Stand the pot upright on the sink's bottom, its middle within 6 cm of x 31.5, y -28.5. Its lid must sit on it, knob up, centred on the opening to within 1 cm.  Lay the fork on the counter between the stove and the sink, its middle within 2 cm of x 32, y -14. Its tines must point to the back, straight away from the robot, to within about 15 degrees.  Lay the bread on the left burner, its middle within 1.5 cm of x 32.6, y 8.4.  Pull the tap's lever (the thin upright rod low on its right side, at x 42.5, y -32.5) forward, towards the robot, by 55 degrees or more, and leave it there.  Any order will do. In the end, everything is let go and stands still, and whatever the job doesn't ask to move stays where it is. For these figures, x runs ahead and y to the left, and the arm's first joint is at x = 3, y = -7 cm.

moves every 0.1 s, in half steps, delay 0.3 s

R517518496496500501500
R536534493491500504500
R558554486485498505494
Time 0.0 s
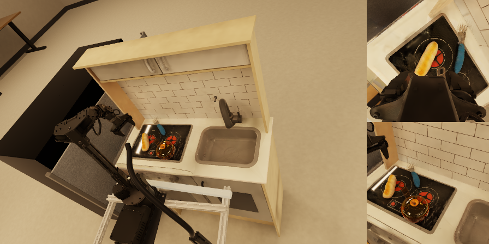C544 R374661413506598520419516444056

R577570486480500506494
R581570485478502506492
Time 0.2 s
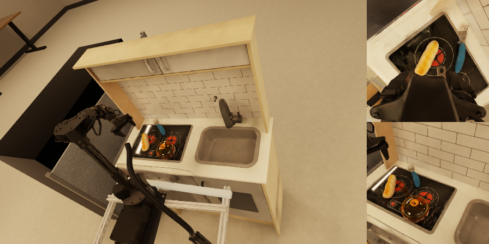C544 R374662412505598518420515442056

R579568486480502506495
R557550490487502505500
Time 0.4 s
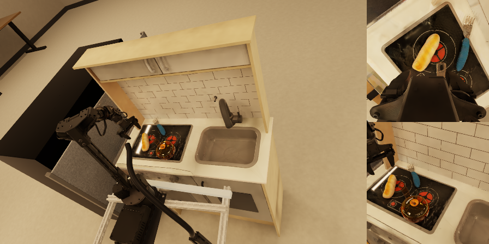C544 R380668410503599512422510438053

R542536493491504502500
R523518497
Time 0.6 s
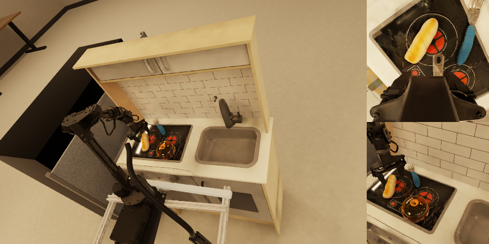C544 R387674409502600504424504436048

R512508501
R508504502
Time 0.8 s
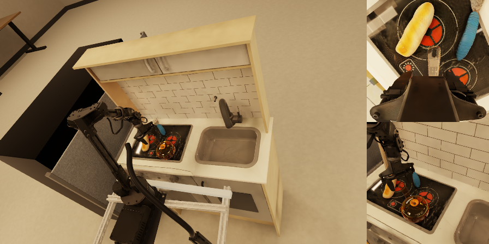C544 R392679408501600499424500435047

R505502503
R505502503
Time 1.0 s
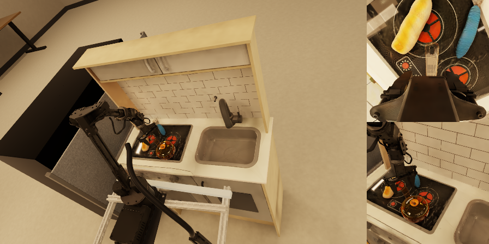C544 R393680407501600498424499435047

R505502505
R503502503
hold
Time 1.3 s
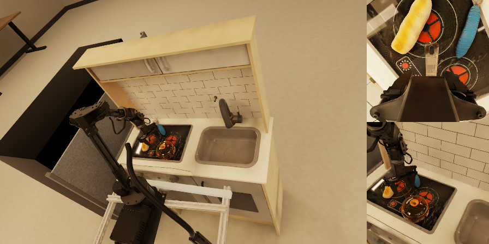C544 R393680407501600498424499435047

hold
hold
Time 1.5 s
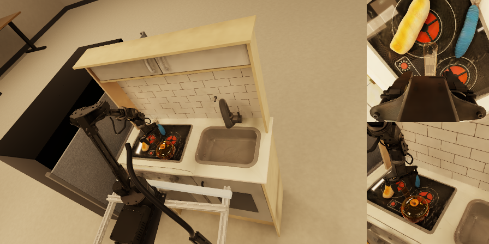C544 R394681407501600498423499436047

R500522500
R502544500502502502500
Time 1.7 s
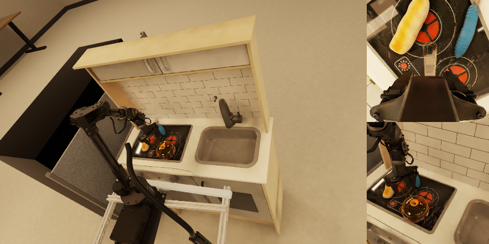C544 R394681407500600498423499436047

R501550494498502502488
R502544492496502499488
R501524496498500500484
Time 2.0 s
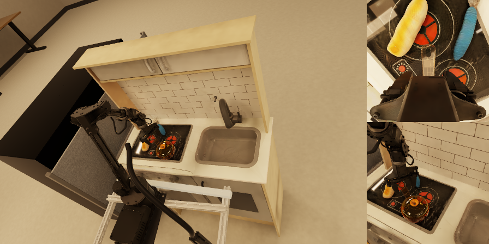C544 R394683408500600500423500436047

R499510496498500500490
R500502500500500500489
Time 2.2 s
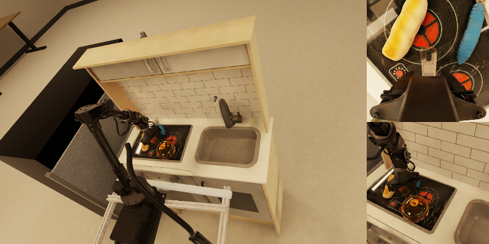C544 R394688408499600500423499437039

R500500498500500500493
R500500500500500500486
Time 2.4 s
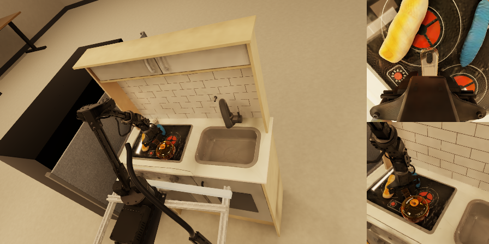C544 R394690408499600499423499437029

R500500500500500500488
R500482498498500500489
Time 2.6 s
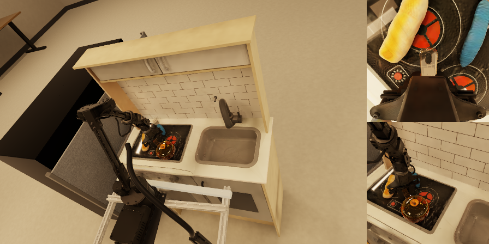C544 R394690408499600499423499437022

R501464496498500500490
R500452502500500500490
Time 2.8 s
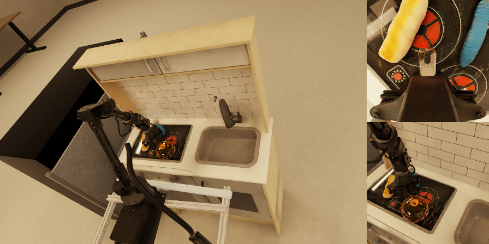C544 R394690408499600499423499437021

R499440512
R499460512
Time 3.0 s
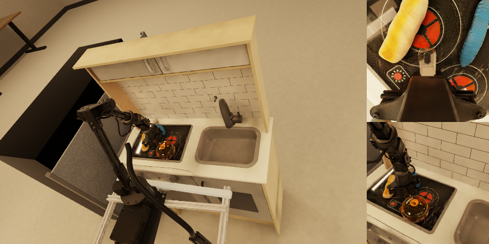C544 R394689407499600499423499437020

R500482508
R500490508
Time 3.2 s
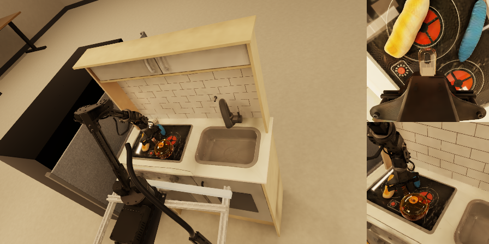C544 R394685407499600497423498437020

R499490506
R501492506
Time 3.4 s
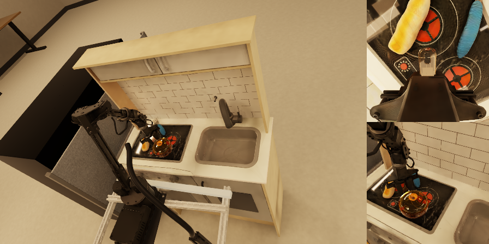C544 R394683407499600497423498437020

R501494504
R500494502
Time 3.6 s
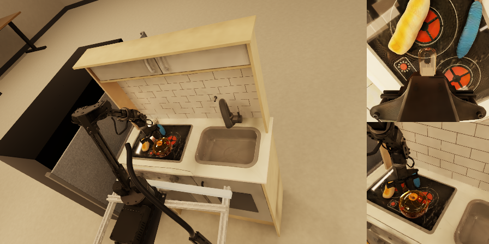C544 R394683407499600497423498437020

hold
hold
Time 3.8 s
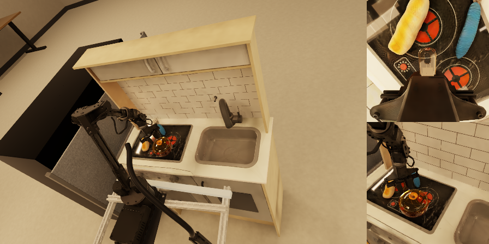C544 R394682407499600498423498437020

hold
hold
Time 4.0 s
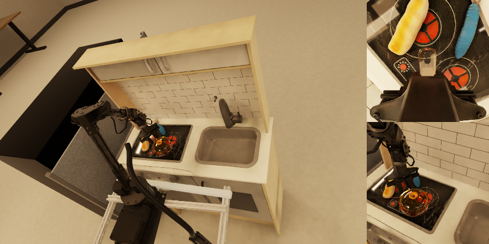C544 R394682407499600498423498437020

R522504490502494500490
R547508479502488500490
R582508472502484498490
R604512463500480498490
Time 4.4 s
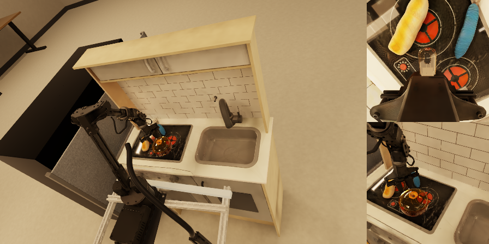C544 R394681407499600498424498435020

R622510463500480500490
R630512464502480500490
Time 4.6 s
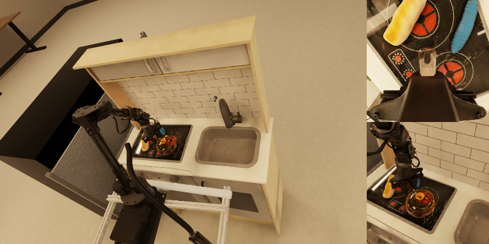C544 R400682406499600498429498430020

R632512458500482500490
R627514451498482502490
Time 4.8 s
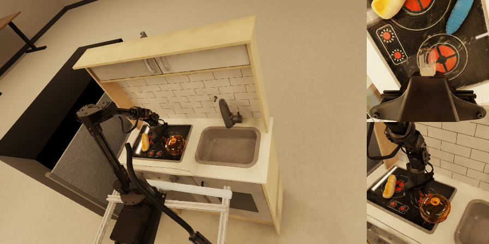C544 R410682403499600498437498422020

R626514455498480502490
R626514455500482500490
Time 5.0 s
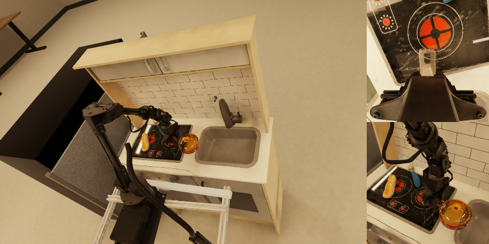C544 R422683399499600498447498415020

R611528460500484500490
R595540467500484498490
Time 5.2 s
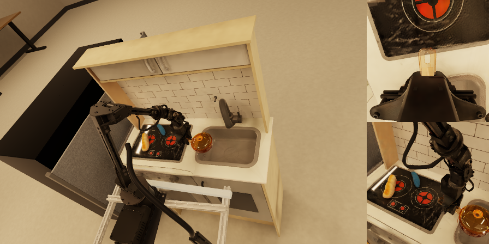C544 R435683396499600499456499410020

R556570477500492500490
R527594487
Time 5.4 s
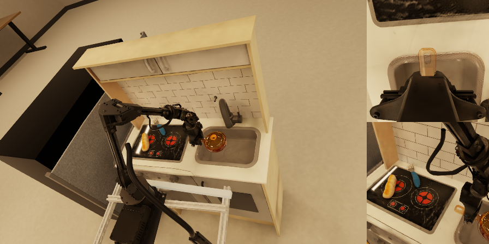C544 R447685392500600500464500407020

R506592493
R498578498
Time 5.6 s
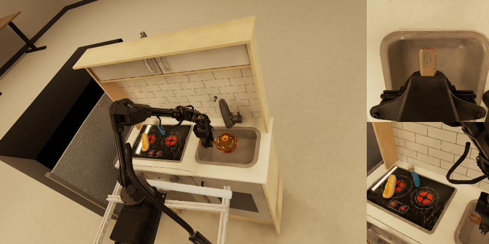C544 R455689389500600499470499405020

R500550498
R500534500
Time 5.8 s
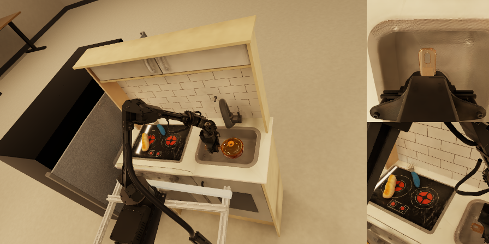C544 R457697388499600499470499405020

R502520500500502500514
R502510500
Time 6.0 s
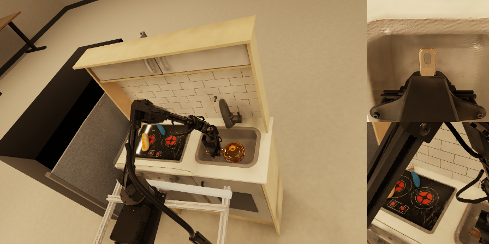C544 R457704388498600498470498405020

R502506500
R500506500502500498496
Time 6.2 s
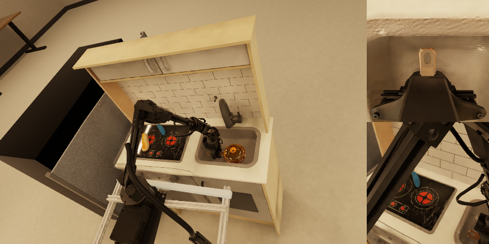C544 R457706388498600498470498405022

R500506500502500498505
R500508500500502500507
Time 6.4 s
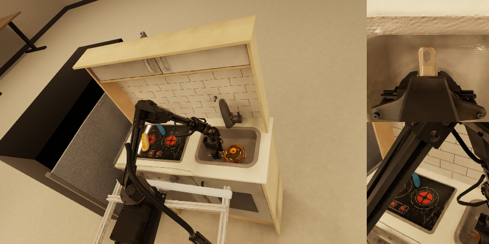C544 R457706388499600498470498405032

R498506498500500500505
hold
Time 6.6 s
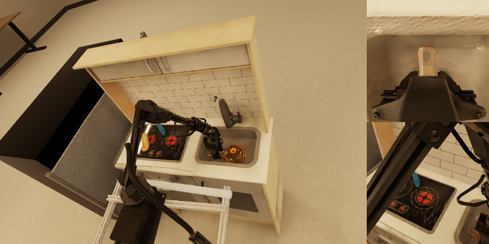C544 R458706389499600499470498405032

hold
hold
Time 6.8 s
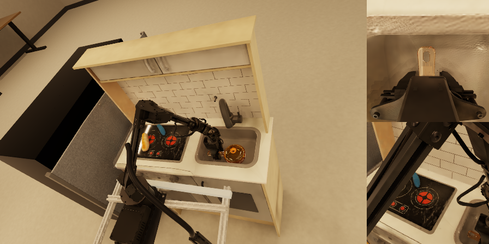C544 R457707388499600499470498405037

hold
R495472497500500502500
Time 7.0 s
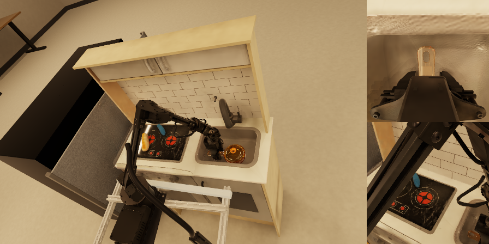C544 R458707389499600499470499405037

R489442494497500503500
R495404495
R498378500
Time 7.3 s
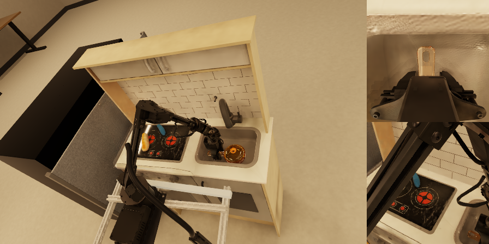C544 R458707389499600499470499405037

R479392510500506498500
R455416519500510498500
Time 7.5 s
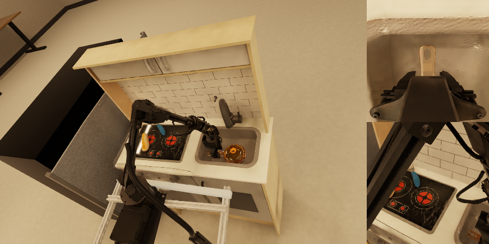C544 R457701388498600498470498405037

R420454528500524500505
R393480541500534498505
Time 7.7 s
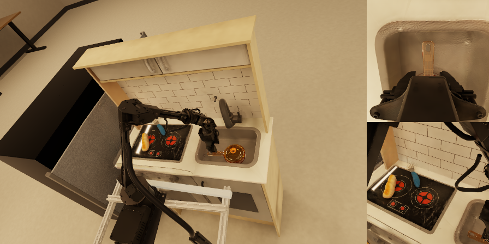C544 R457689388498600499468498405037

R374492545500534498505
R372494546500534498500
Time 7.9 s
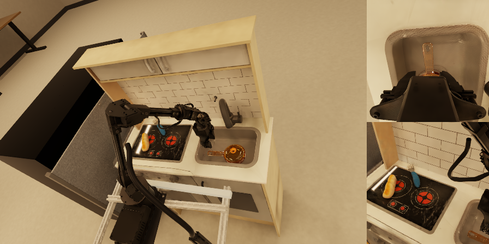C544 R453683390499600499459499409038

R372494544500534500505
R370496544500532500500
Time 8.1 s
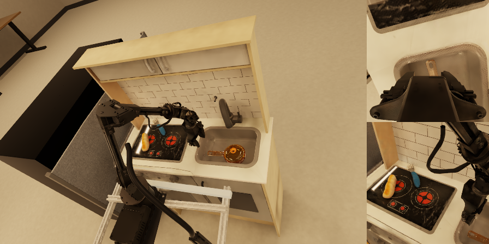C544 R441681393498600499444498417042

R370498542498534500505
R368498544498534500500
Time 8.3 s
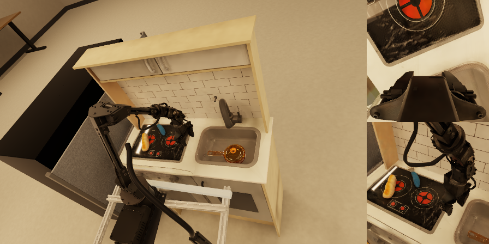C544 R429681397498600499431498427044

R368498542498532498505
R370498542498532498500
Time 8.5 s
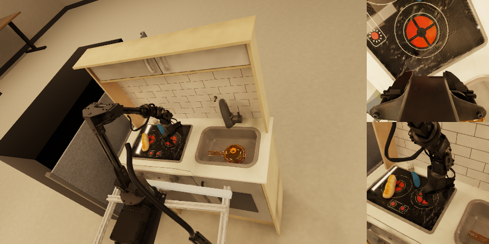C544 R417681402498600498420498440047

R373498538498530500500
R378500533496530499500
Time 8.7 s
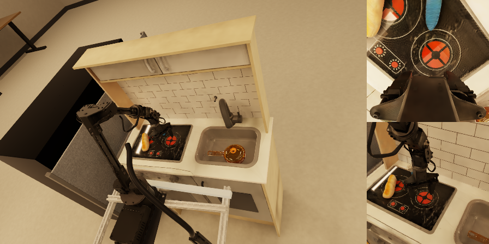C544 R405681406499600499411499454050

R407500523498522498500
R434502513498510498500
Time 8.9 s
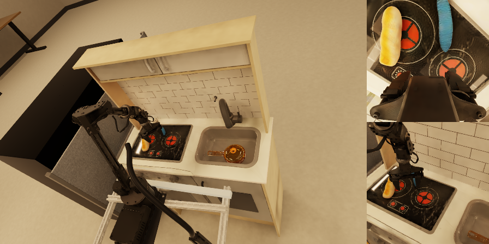C544 R393680411499600500405499468052

R469500504
R490500500
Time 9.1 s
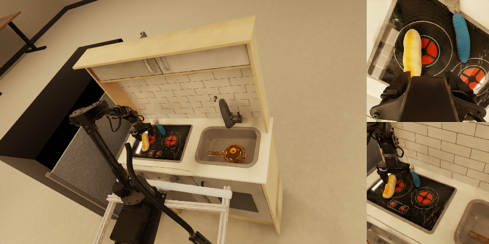C544 R383680414499600500402499480052

R499500496
hold
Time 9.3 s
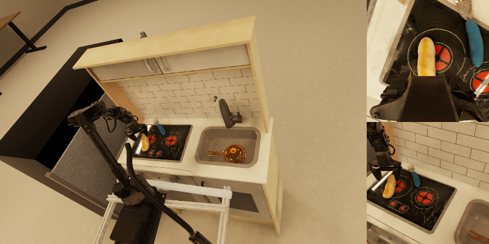C544 R377681416499600501401499484052

hold
R499500496
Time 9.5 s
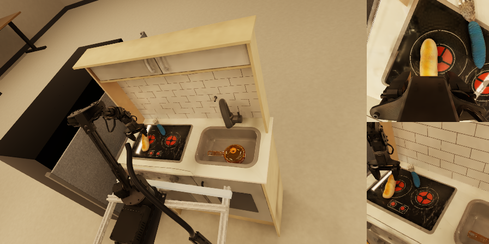C544 R377681416499600501401499484052

hold
hold
hold
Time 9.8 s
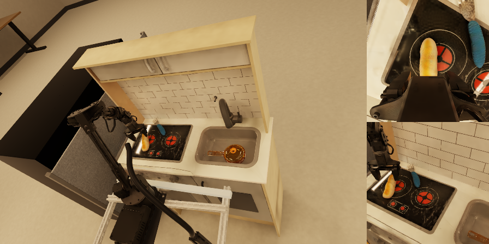C544 R377681415500600500401500484052

hold
hold
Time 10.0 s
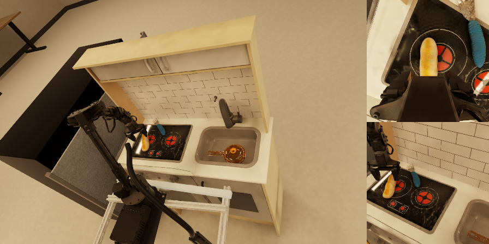C544 R377681415500600500401500483052

R498528498
R499556496
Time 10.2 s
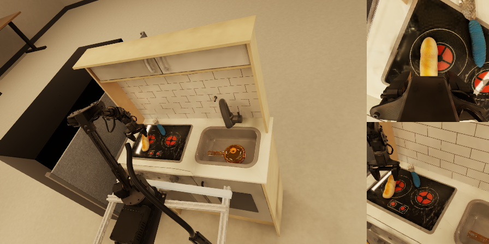C544 R377681415500600499401500483052

R501562496500500500494
R503552495498500500494
R500526498500500500484
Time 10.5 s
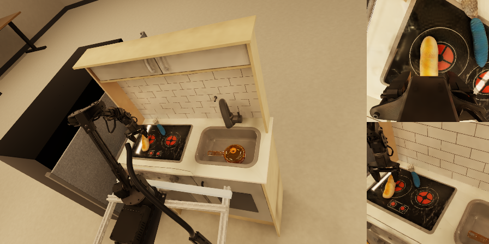C544 R377683415500600499401500484052

R500510498500500500487
R500502502502500500483
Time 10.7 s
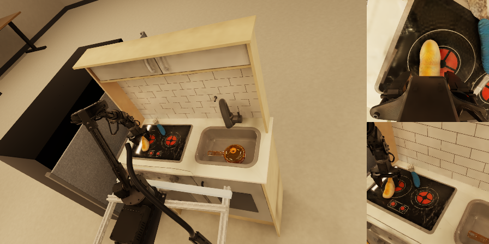C544 R377689415500600498401500484049

R501502504504500501488
R500502502504500501484
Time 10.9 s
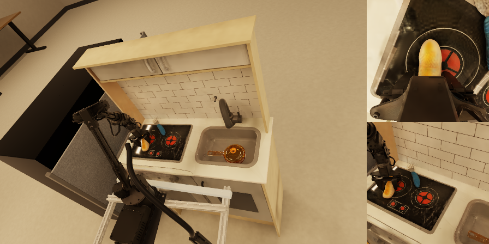C544 R377691414501600497401500484039

R500502502502500500488
R502482500500500500491
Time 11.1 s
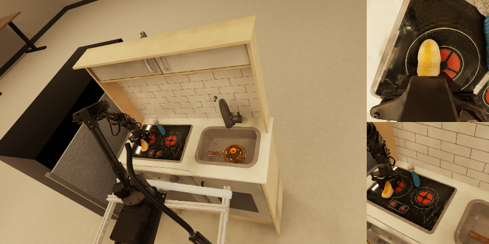C544 R377691414501600497401500484028

R502464498500500500491
R500452502502500500491
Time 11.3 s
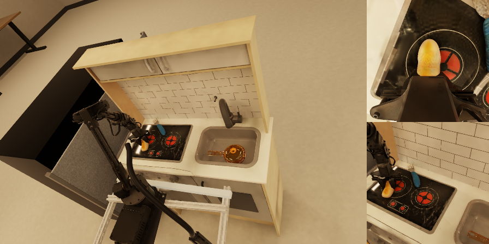C544 R377691415500600498401500484023

R498440510
R498462508
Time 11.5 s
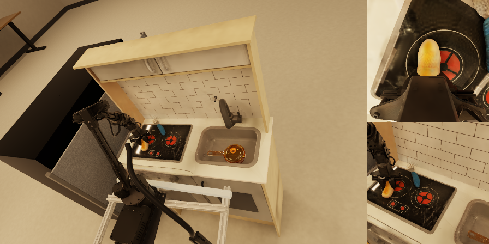C544 R377691415500600498401500484023

R499484504
R500492502
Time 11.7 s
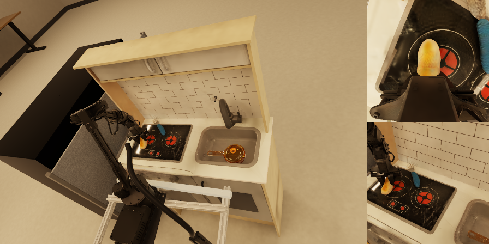C544 R377686415501600498401500484023

R500492502
R500492502
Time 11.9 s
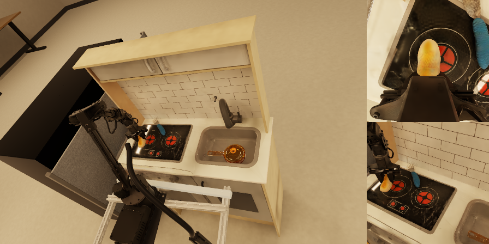C544 R377684415501600498401500484023

R500494500
R500494502
hold
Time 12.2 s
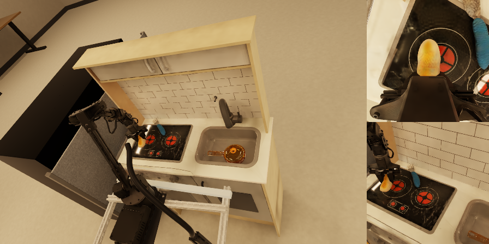C544 R377684415501600498401500484023

hold
hold
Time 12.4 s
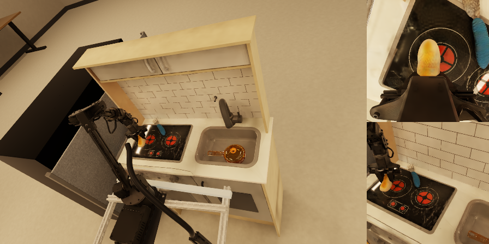C544 R377683415501600498401500484023

hold
R516514514502502500490
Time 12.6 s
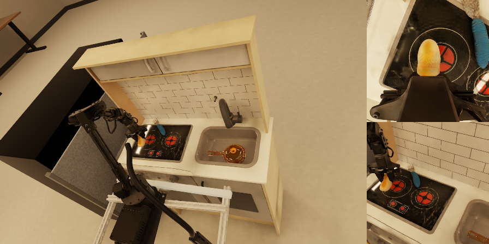C544 R377683415501600498401500484023

R533526526
R526538522
R522550511
R510542502
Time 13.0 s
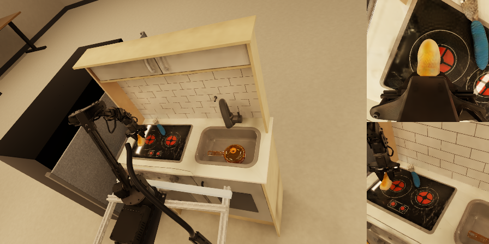C544 R377683416500600499401500483023

R503530503
R503518503502500500514
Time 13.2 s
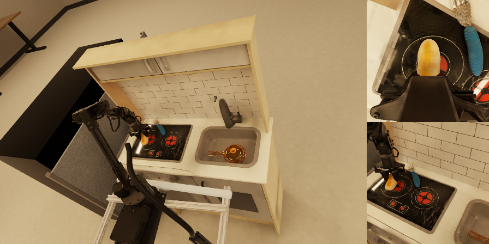C544 R380686418500600499401500485023

R503512503502500500506
R503508503502500500510
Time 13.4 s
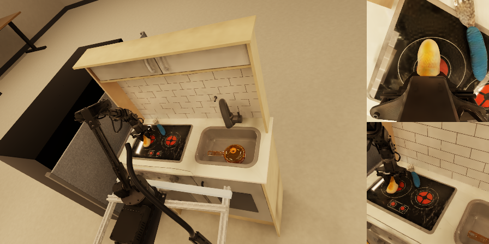C544 R380689418500600498401500485023

R504508501502500500506
R504508501502500502515
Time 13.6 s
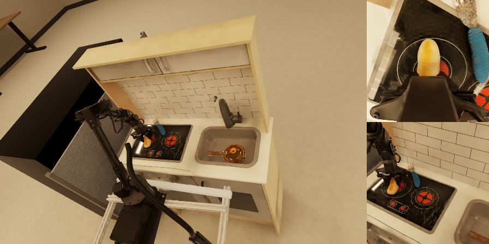C544 R380690418500600499401500484029

R504508501500500502511
R504506499500502500506
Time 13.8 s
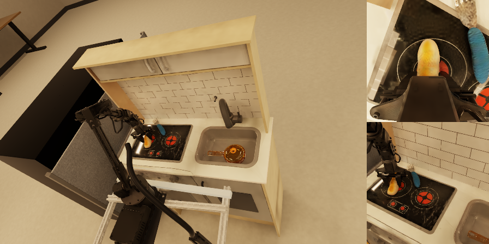C544 R380690419500600499401500484034

hold
hold
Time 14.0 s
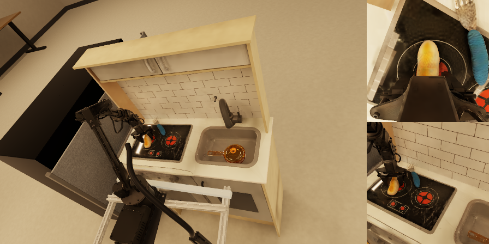C544 R380691419500600500401500484044

hold
hold
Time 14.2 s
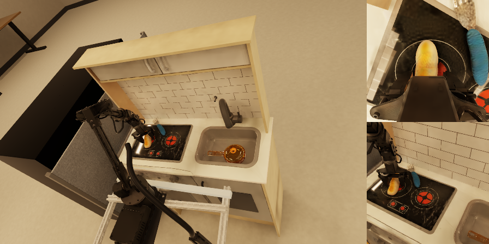C544 R380691419500600500401500484047

R502476498
R502450498
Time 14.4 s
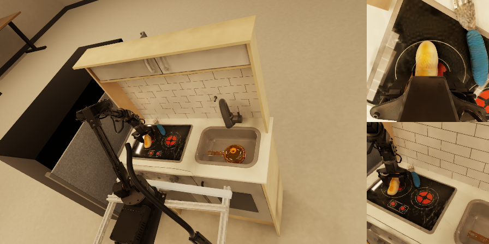C544 R380691419500600500401500484047

R518444512498488500500
R535442526500474500500
R557472539500466500500
R572494548500462500500
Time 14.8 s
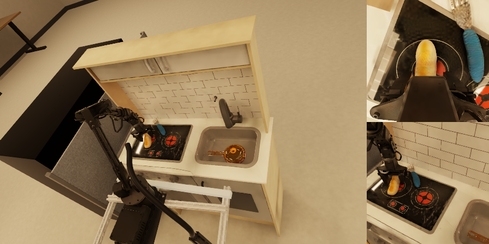C544 R381687419500600499402500482047

R560506537498474500500
R542518521496488499500
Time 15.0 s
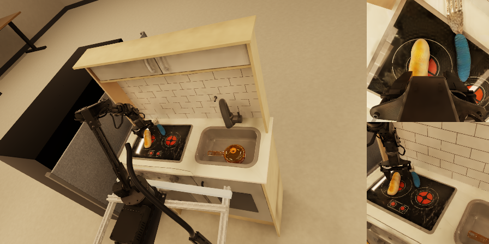C544 R385683422501600499405500469047

R519512508496494501500
R503502503
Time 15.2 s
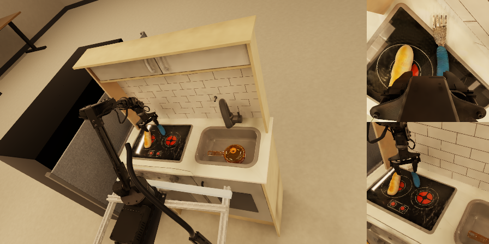C544 R392682427500600501410501457047

hold
hold
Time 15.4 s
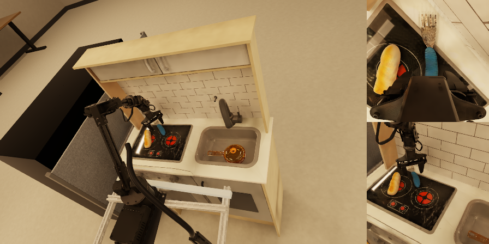C544 R395684429501600500411500454047

hold
R498498498
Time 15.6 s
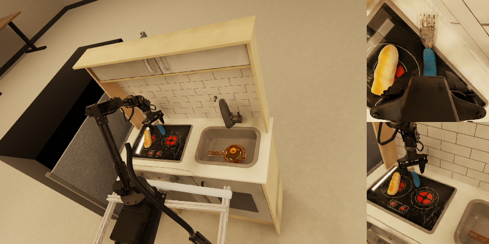C544 R395684429500600499411500454047

hold
hold
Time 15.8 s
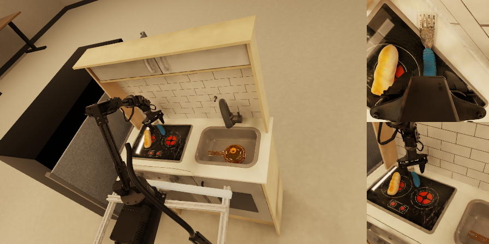C544 R395684429500600499411500454047

hold
hold
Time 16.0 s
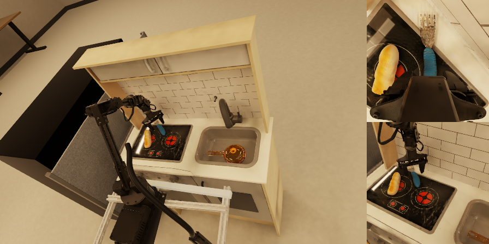C544 R395684429500600499411500453047

R498522498
R499544494
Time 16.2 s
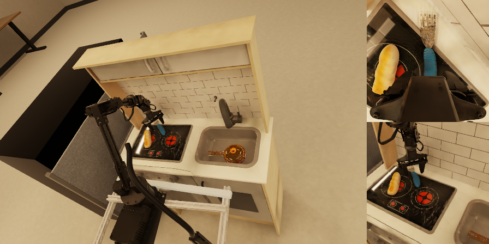C544 R395684429500600499411499453047

R499548494500500500489
R499540496502498500489
R500520500502498498483
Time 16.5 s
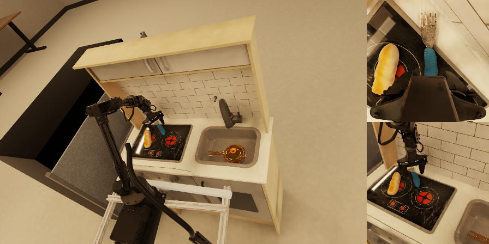C544 R395686429500600498412499453047

R498510498500500500488
R498506498500500500478
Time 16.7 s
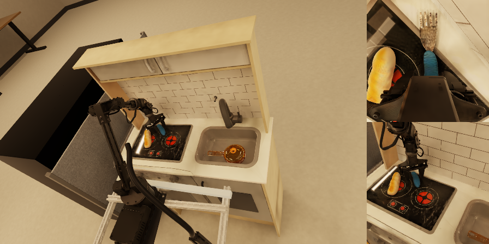C544 R395690429500600498412499453040

R500504500502500498482
R495484495500498498487
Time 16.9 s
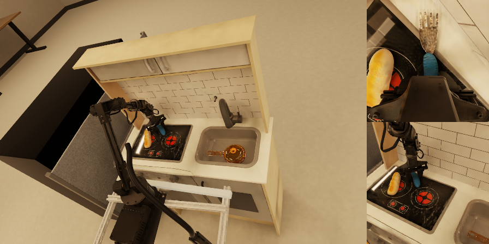C544 R395692429500600498412499453029

R490466488500498500487
R489456483498500500487
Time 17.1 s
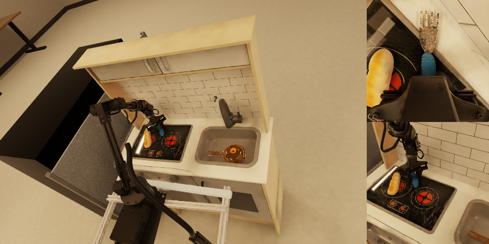C544 R395692429500600498412499453023

R493446484
R496464491
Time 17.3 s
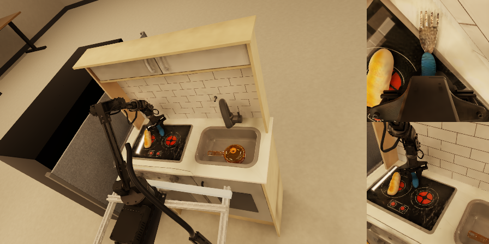C544 R395691429500600498412499453023

R495486495
R495496495
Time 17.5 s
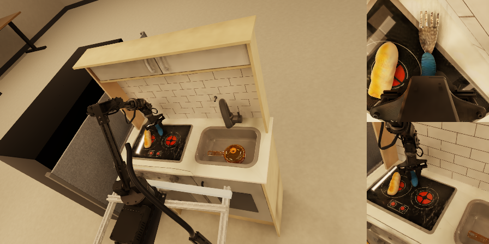C544 R395687427500600498412499453023

R495496495
R495496495
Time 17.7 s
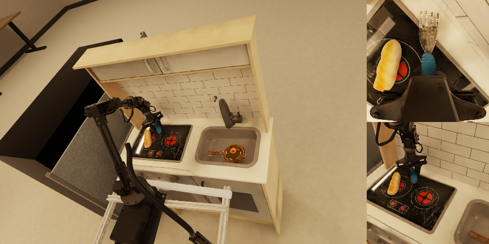C544 R395684427500600499412499453023

R497496495
R497496497
hold
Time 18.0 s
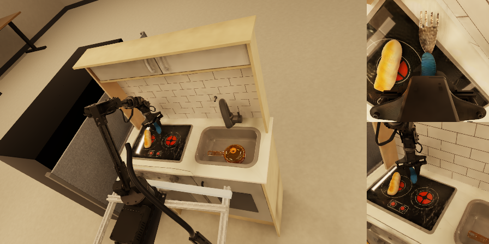C544 R395684427500600498412499453023

hold
hold
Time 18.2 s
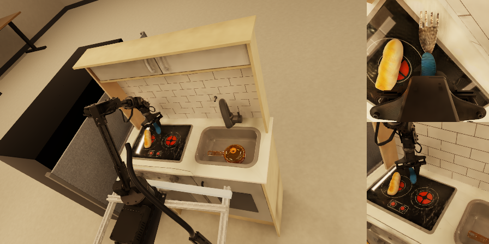C544 R394684427500600498412499453023

hold
hold
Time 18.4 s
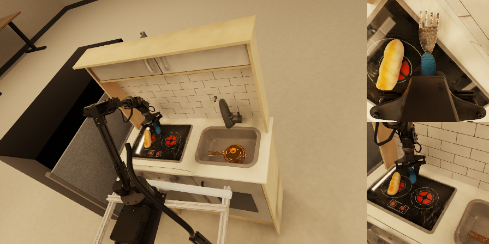C544 R394684427500600498412499453023

R526502483502514500490
R554504467504528501490
R581504444504546499490
R607502429504560499490
R614504418502562500490
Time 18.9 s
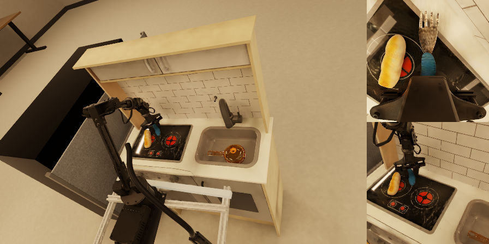C544 R395684423500600496410498456023

R614504418504564499490
R606504422504564499490
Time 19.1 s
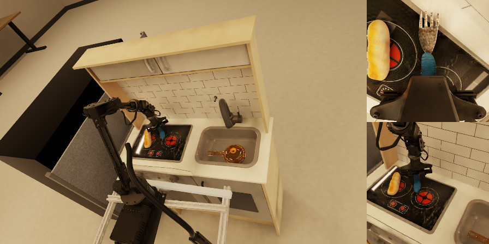C544 R403685417500600497404499473023

R600506425502560498490
R570526449502540498490
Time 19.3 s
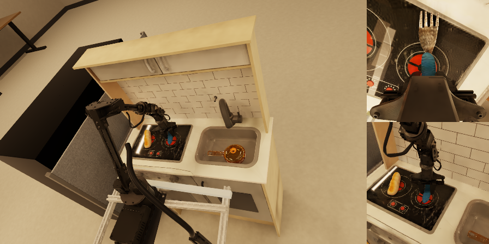C544 R414685409499600497400499494023

R542546468502522500490
R522540490502510498490
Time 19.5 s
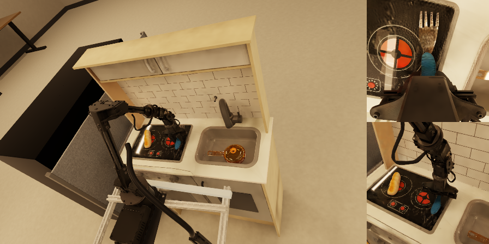C544 R423686401499600497401499515023

R512532501
R509518504502502498514
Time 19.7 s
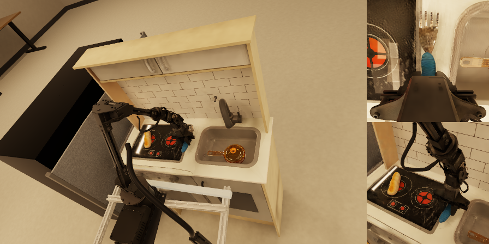C544 R430687397500600500404500527023

R509508504
R505506503502502498505
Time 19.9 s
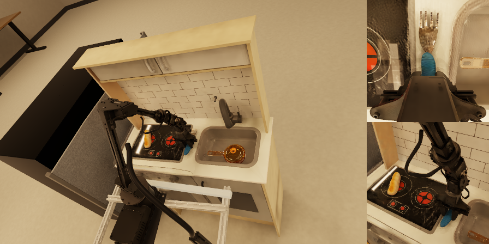C544 R430691396499600499404500528023

R505506503
R505504503502500498507
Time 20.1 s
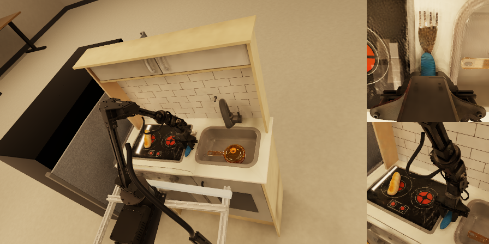C544 R431692396499600498404500529030

R505504503502500498509
R503504503502500500505
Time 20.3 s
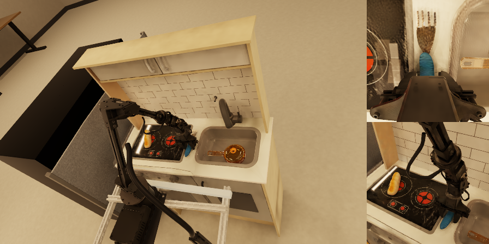C544 R431692396499600499404500529033

R502504500
hold
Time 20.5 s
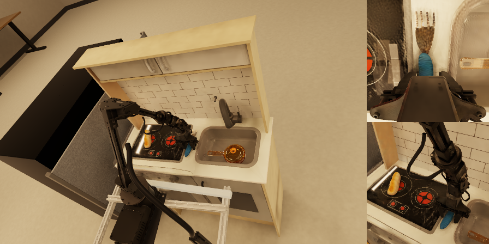C544 R431693396499600499405500530037

hold
hold
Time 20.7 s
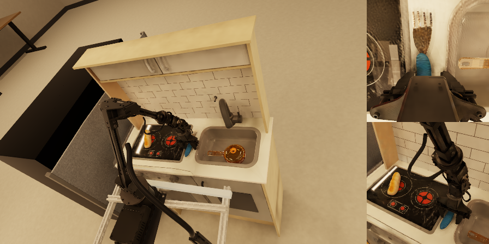C544 R432693395500600499405500531040

R499478494498500502500
R499456485
R504458489499528506500
R517462497505556507500
R521478488502574511505
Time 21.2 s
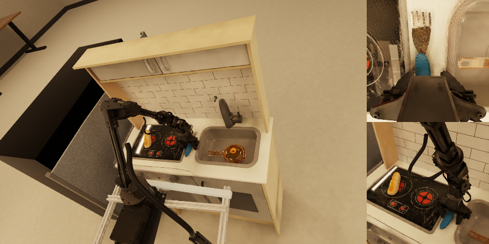C544 R432692395499600499405500531040

R526484483499584512505
R527492479497586514505
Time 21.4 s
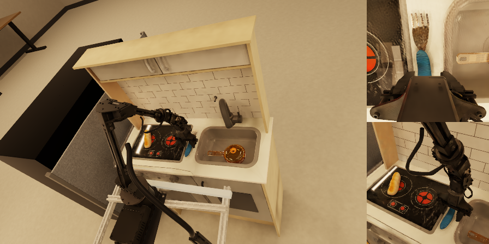C544 R432688395497600499409498541040

R527496477495586515500
R526496475492586517500
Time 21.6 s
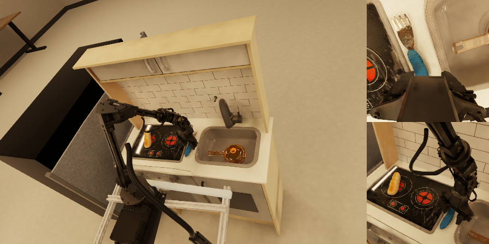C544 R433687393493600500424495565043

R529494478493584515500
R530498474490584516505
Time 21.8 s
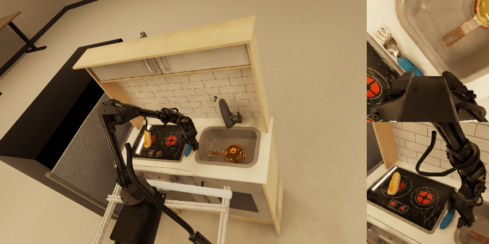C544 R436687392489599502448493585046

R530498474488586518505
R530498474486586519505
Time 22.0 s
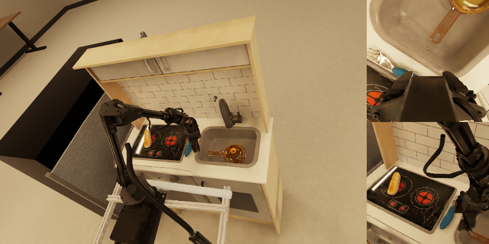C544 R439686390486599504477493597046

R528498475486582519500
R527500477484582519500
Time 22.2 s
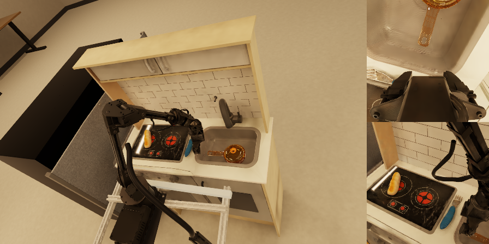C544 R441686388482598505509497600049

R525500479481582521500
R532506476488558520500
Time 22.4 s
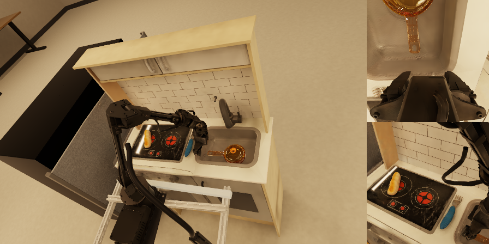C544 R444686386477597506539503592052

R539510471496534520500
R565516473500524518500
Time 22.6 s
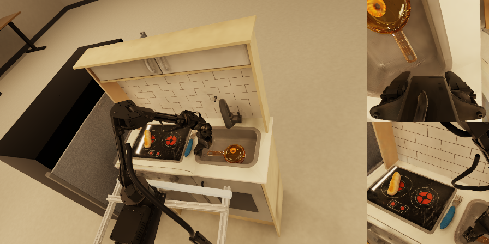C544 R447687384473596507564512576053

R585520477504518519500
R599510496510510510500
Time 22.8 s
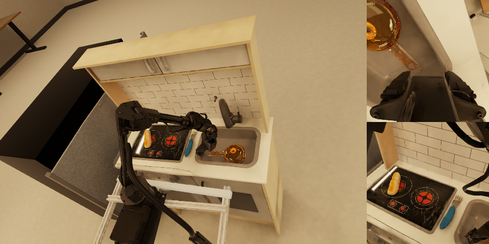C544 R450688382469595509574519564053

R600500511514504503500
R590484540535488489500
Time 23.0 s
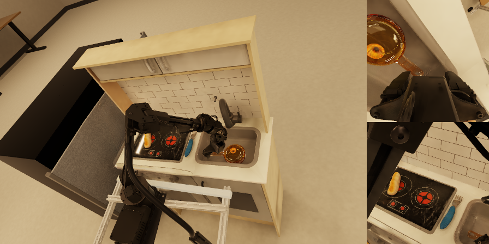C544 R457689380463592511578524558053

R577474559556474479500
R561466576566466469500
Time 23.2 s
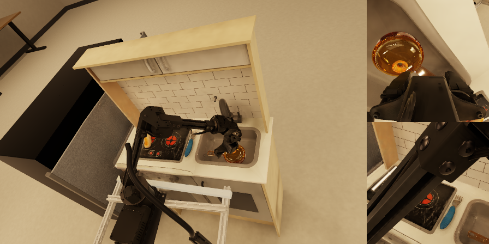C544 R467690380461591516579524556053

R553460589572462460500
R542462582566466461500
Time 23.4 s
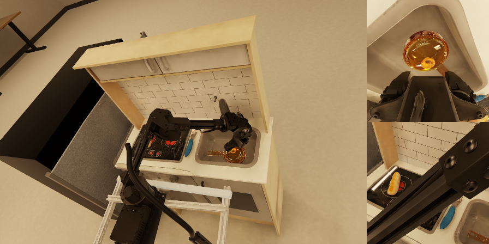C544 R476689386465589528576509565053

R537464575560470460500
R513480552536484475500
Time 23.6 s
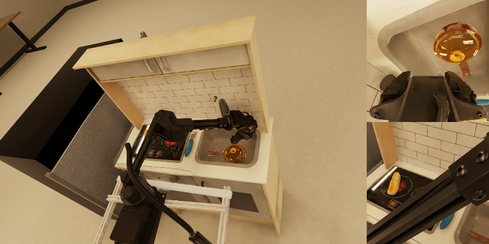C544 R482685395470583547566482573053

R489490532515494489500
R476498526505496495500
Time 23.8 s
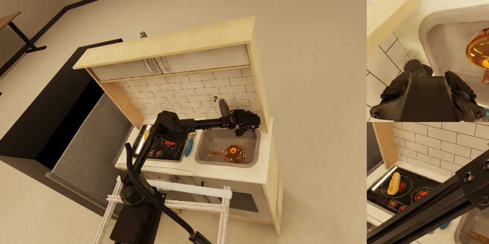C544 R486681403475573563552456573053

R470502524
R480498516
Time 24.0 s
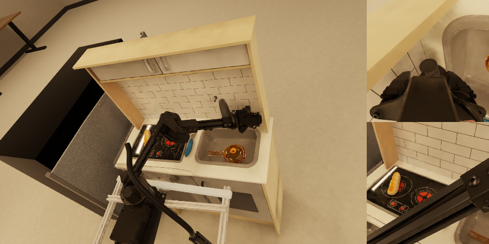C544 R488680407478568570546444569053

R492490509
R497488503
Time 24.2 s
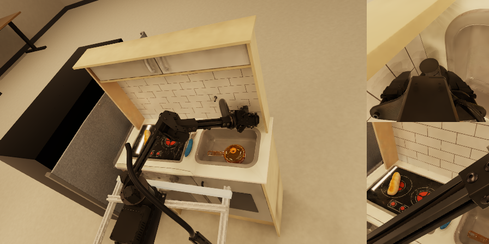C544 R486682409478568570545444569053

R500490502
R498490502
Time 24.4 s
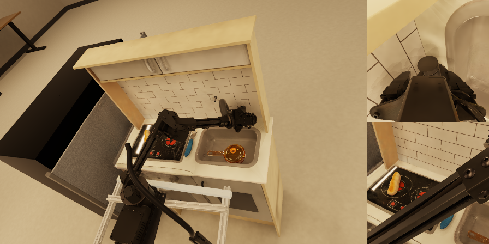C544 R484683410477568570545444569053

R500490502
R500492502
R500496502
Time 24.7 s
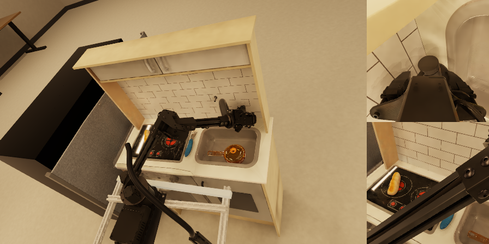C544 R484682410477568570545444569053

hold
hold
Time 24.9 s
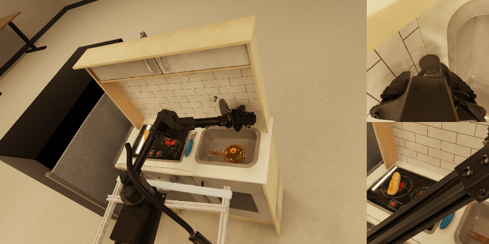C544 R484682410477568570545443569053

R496508491
R492518480
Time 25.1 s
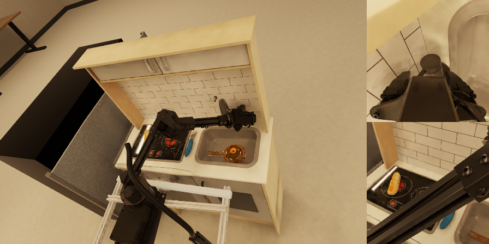C544 R484681411477567570545443569053

R491520467
R488520461
R485532456497502505500
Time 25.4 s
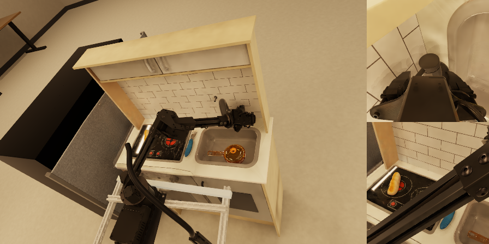C544 R484682410477567570543442569053

R487544456497504505500
R489544465497504505500
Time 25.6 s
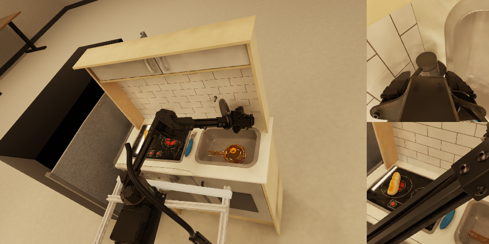C544 R482682409478567571542441569053

R492544472497502505500
R493536476497502505500
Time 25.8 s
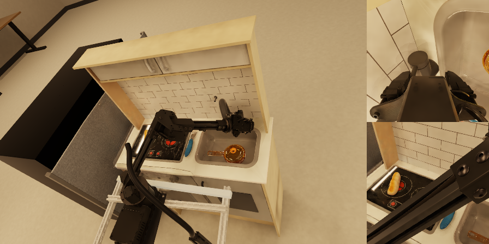C544 R481684406478567571542440569053

R494530478496504507500
R493522486497502505500
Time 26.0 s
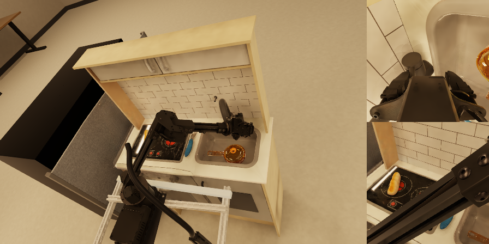C544 R481685404478566572541439568053

R494520489497502505500
R494518489497502505500
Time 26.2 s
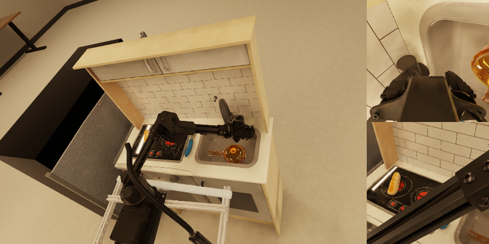C544 R481687403479566572542440568053

R494516491497500505500
R496514491
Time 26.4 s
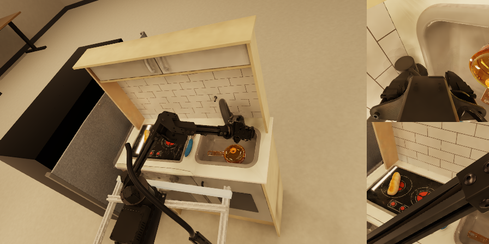C544 R481688403479566572542440568053

R495510493
R497510493
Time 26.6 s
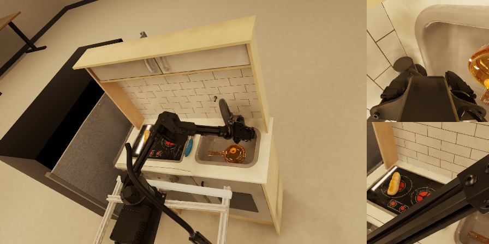C544 R481688402479566572543440568053

R497508495
R497508495
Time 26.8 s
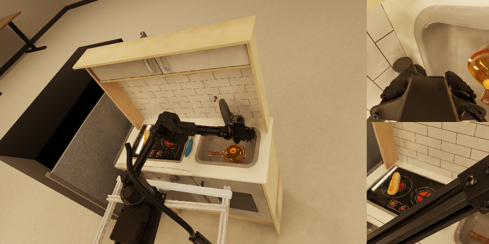C544 R481688402479566572543440568054

R499506496
R497506497
R497504497
R498502498
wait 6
R514494493
R530486486500496498500
R536484467495498505500
R541478451490502510500
R542468439487502514500
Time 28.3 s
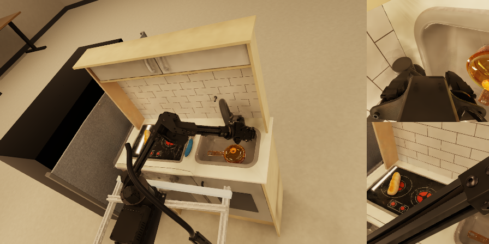C544 R481688401477567571540441570054

R540458435485502515500
R544450458491502506500
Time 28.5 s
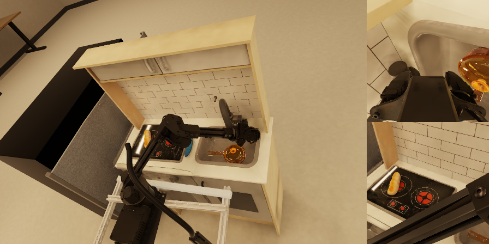C544 R483690396472569566542447573054

R537452479498502500500
R523462499
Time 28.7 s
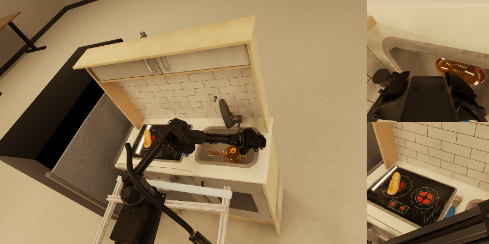C544 R484692387464572560548459578054

R517464514506500493500
R515464517506500493500
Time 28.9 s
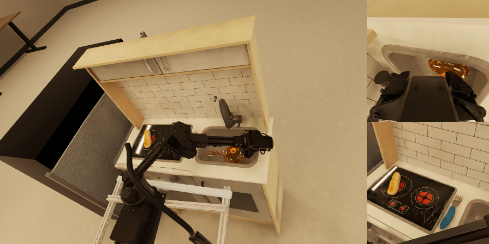C544 R487690382462573556550465580054

R517464518506500493500
R516464520506500493500
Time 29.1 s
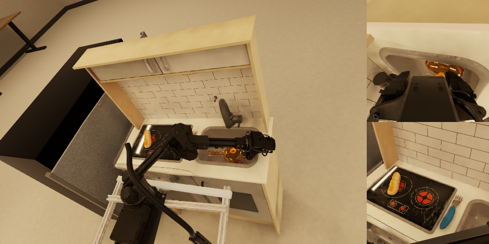C544 R488690380461573556550466580054

R516464520506500491500
R511472515506500493500
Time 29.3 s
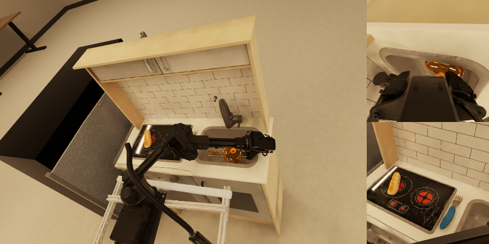C544 R488689380460573555550467580054

R506482509
R505488507
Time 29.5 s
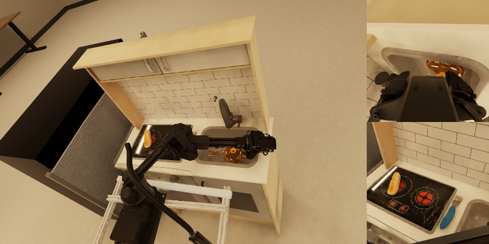C544 R488689380461573555550467580054

R505490503
R502496502
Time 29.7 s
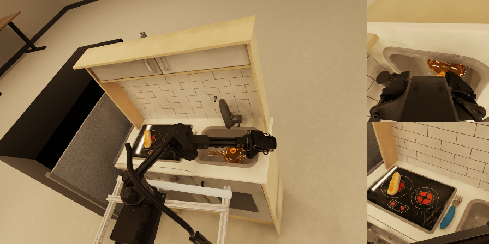C544 R489688380461573556550466579054

hold
hold
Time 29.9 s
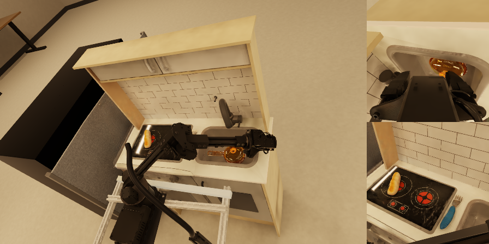C544 R489687381462573557550465579054

hold
hold
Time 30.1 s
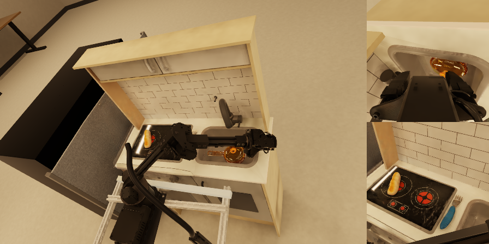C544 R490687381463573557550464579054

hold
hold
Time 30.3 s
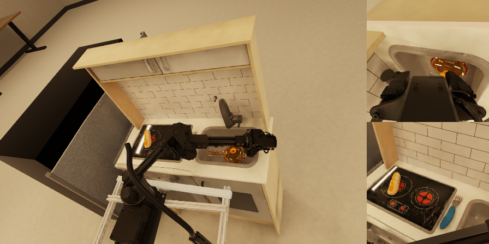C544 R490687381463573557550464579054

hold
hold
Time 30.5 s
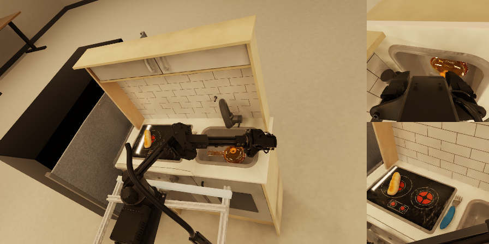C544 R490687381463573557550464579054

hold
hold
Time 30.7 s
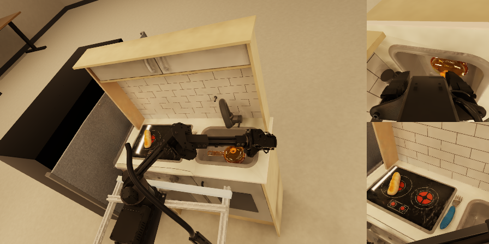C544 R490687381463573557550464579054

hold
hold
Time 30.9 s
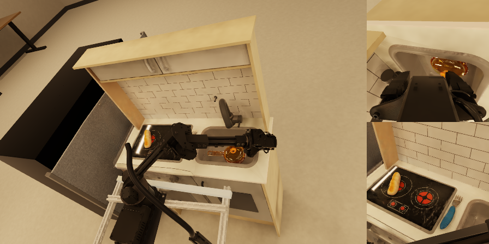C544 R490687381463573557550464579054

hold
hold
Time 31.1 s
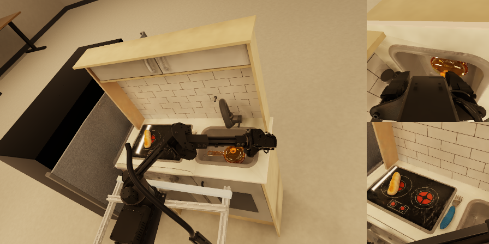C544 R490687381463573557550464579054

hold
hold
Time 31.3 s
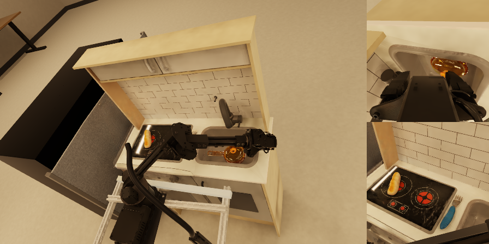C544 R490687381463573557550464579054

done
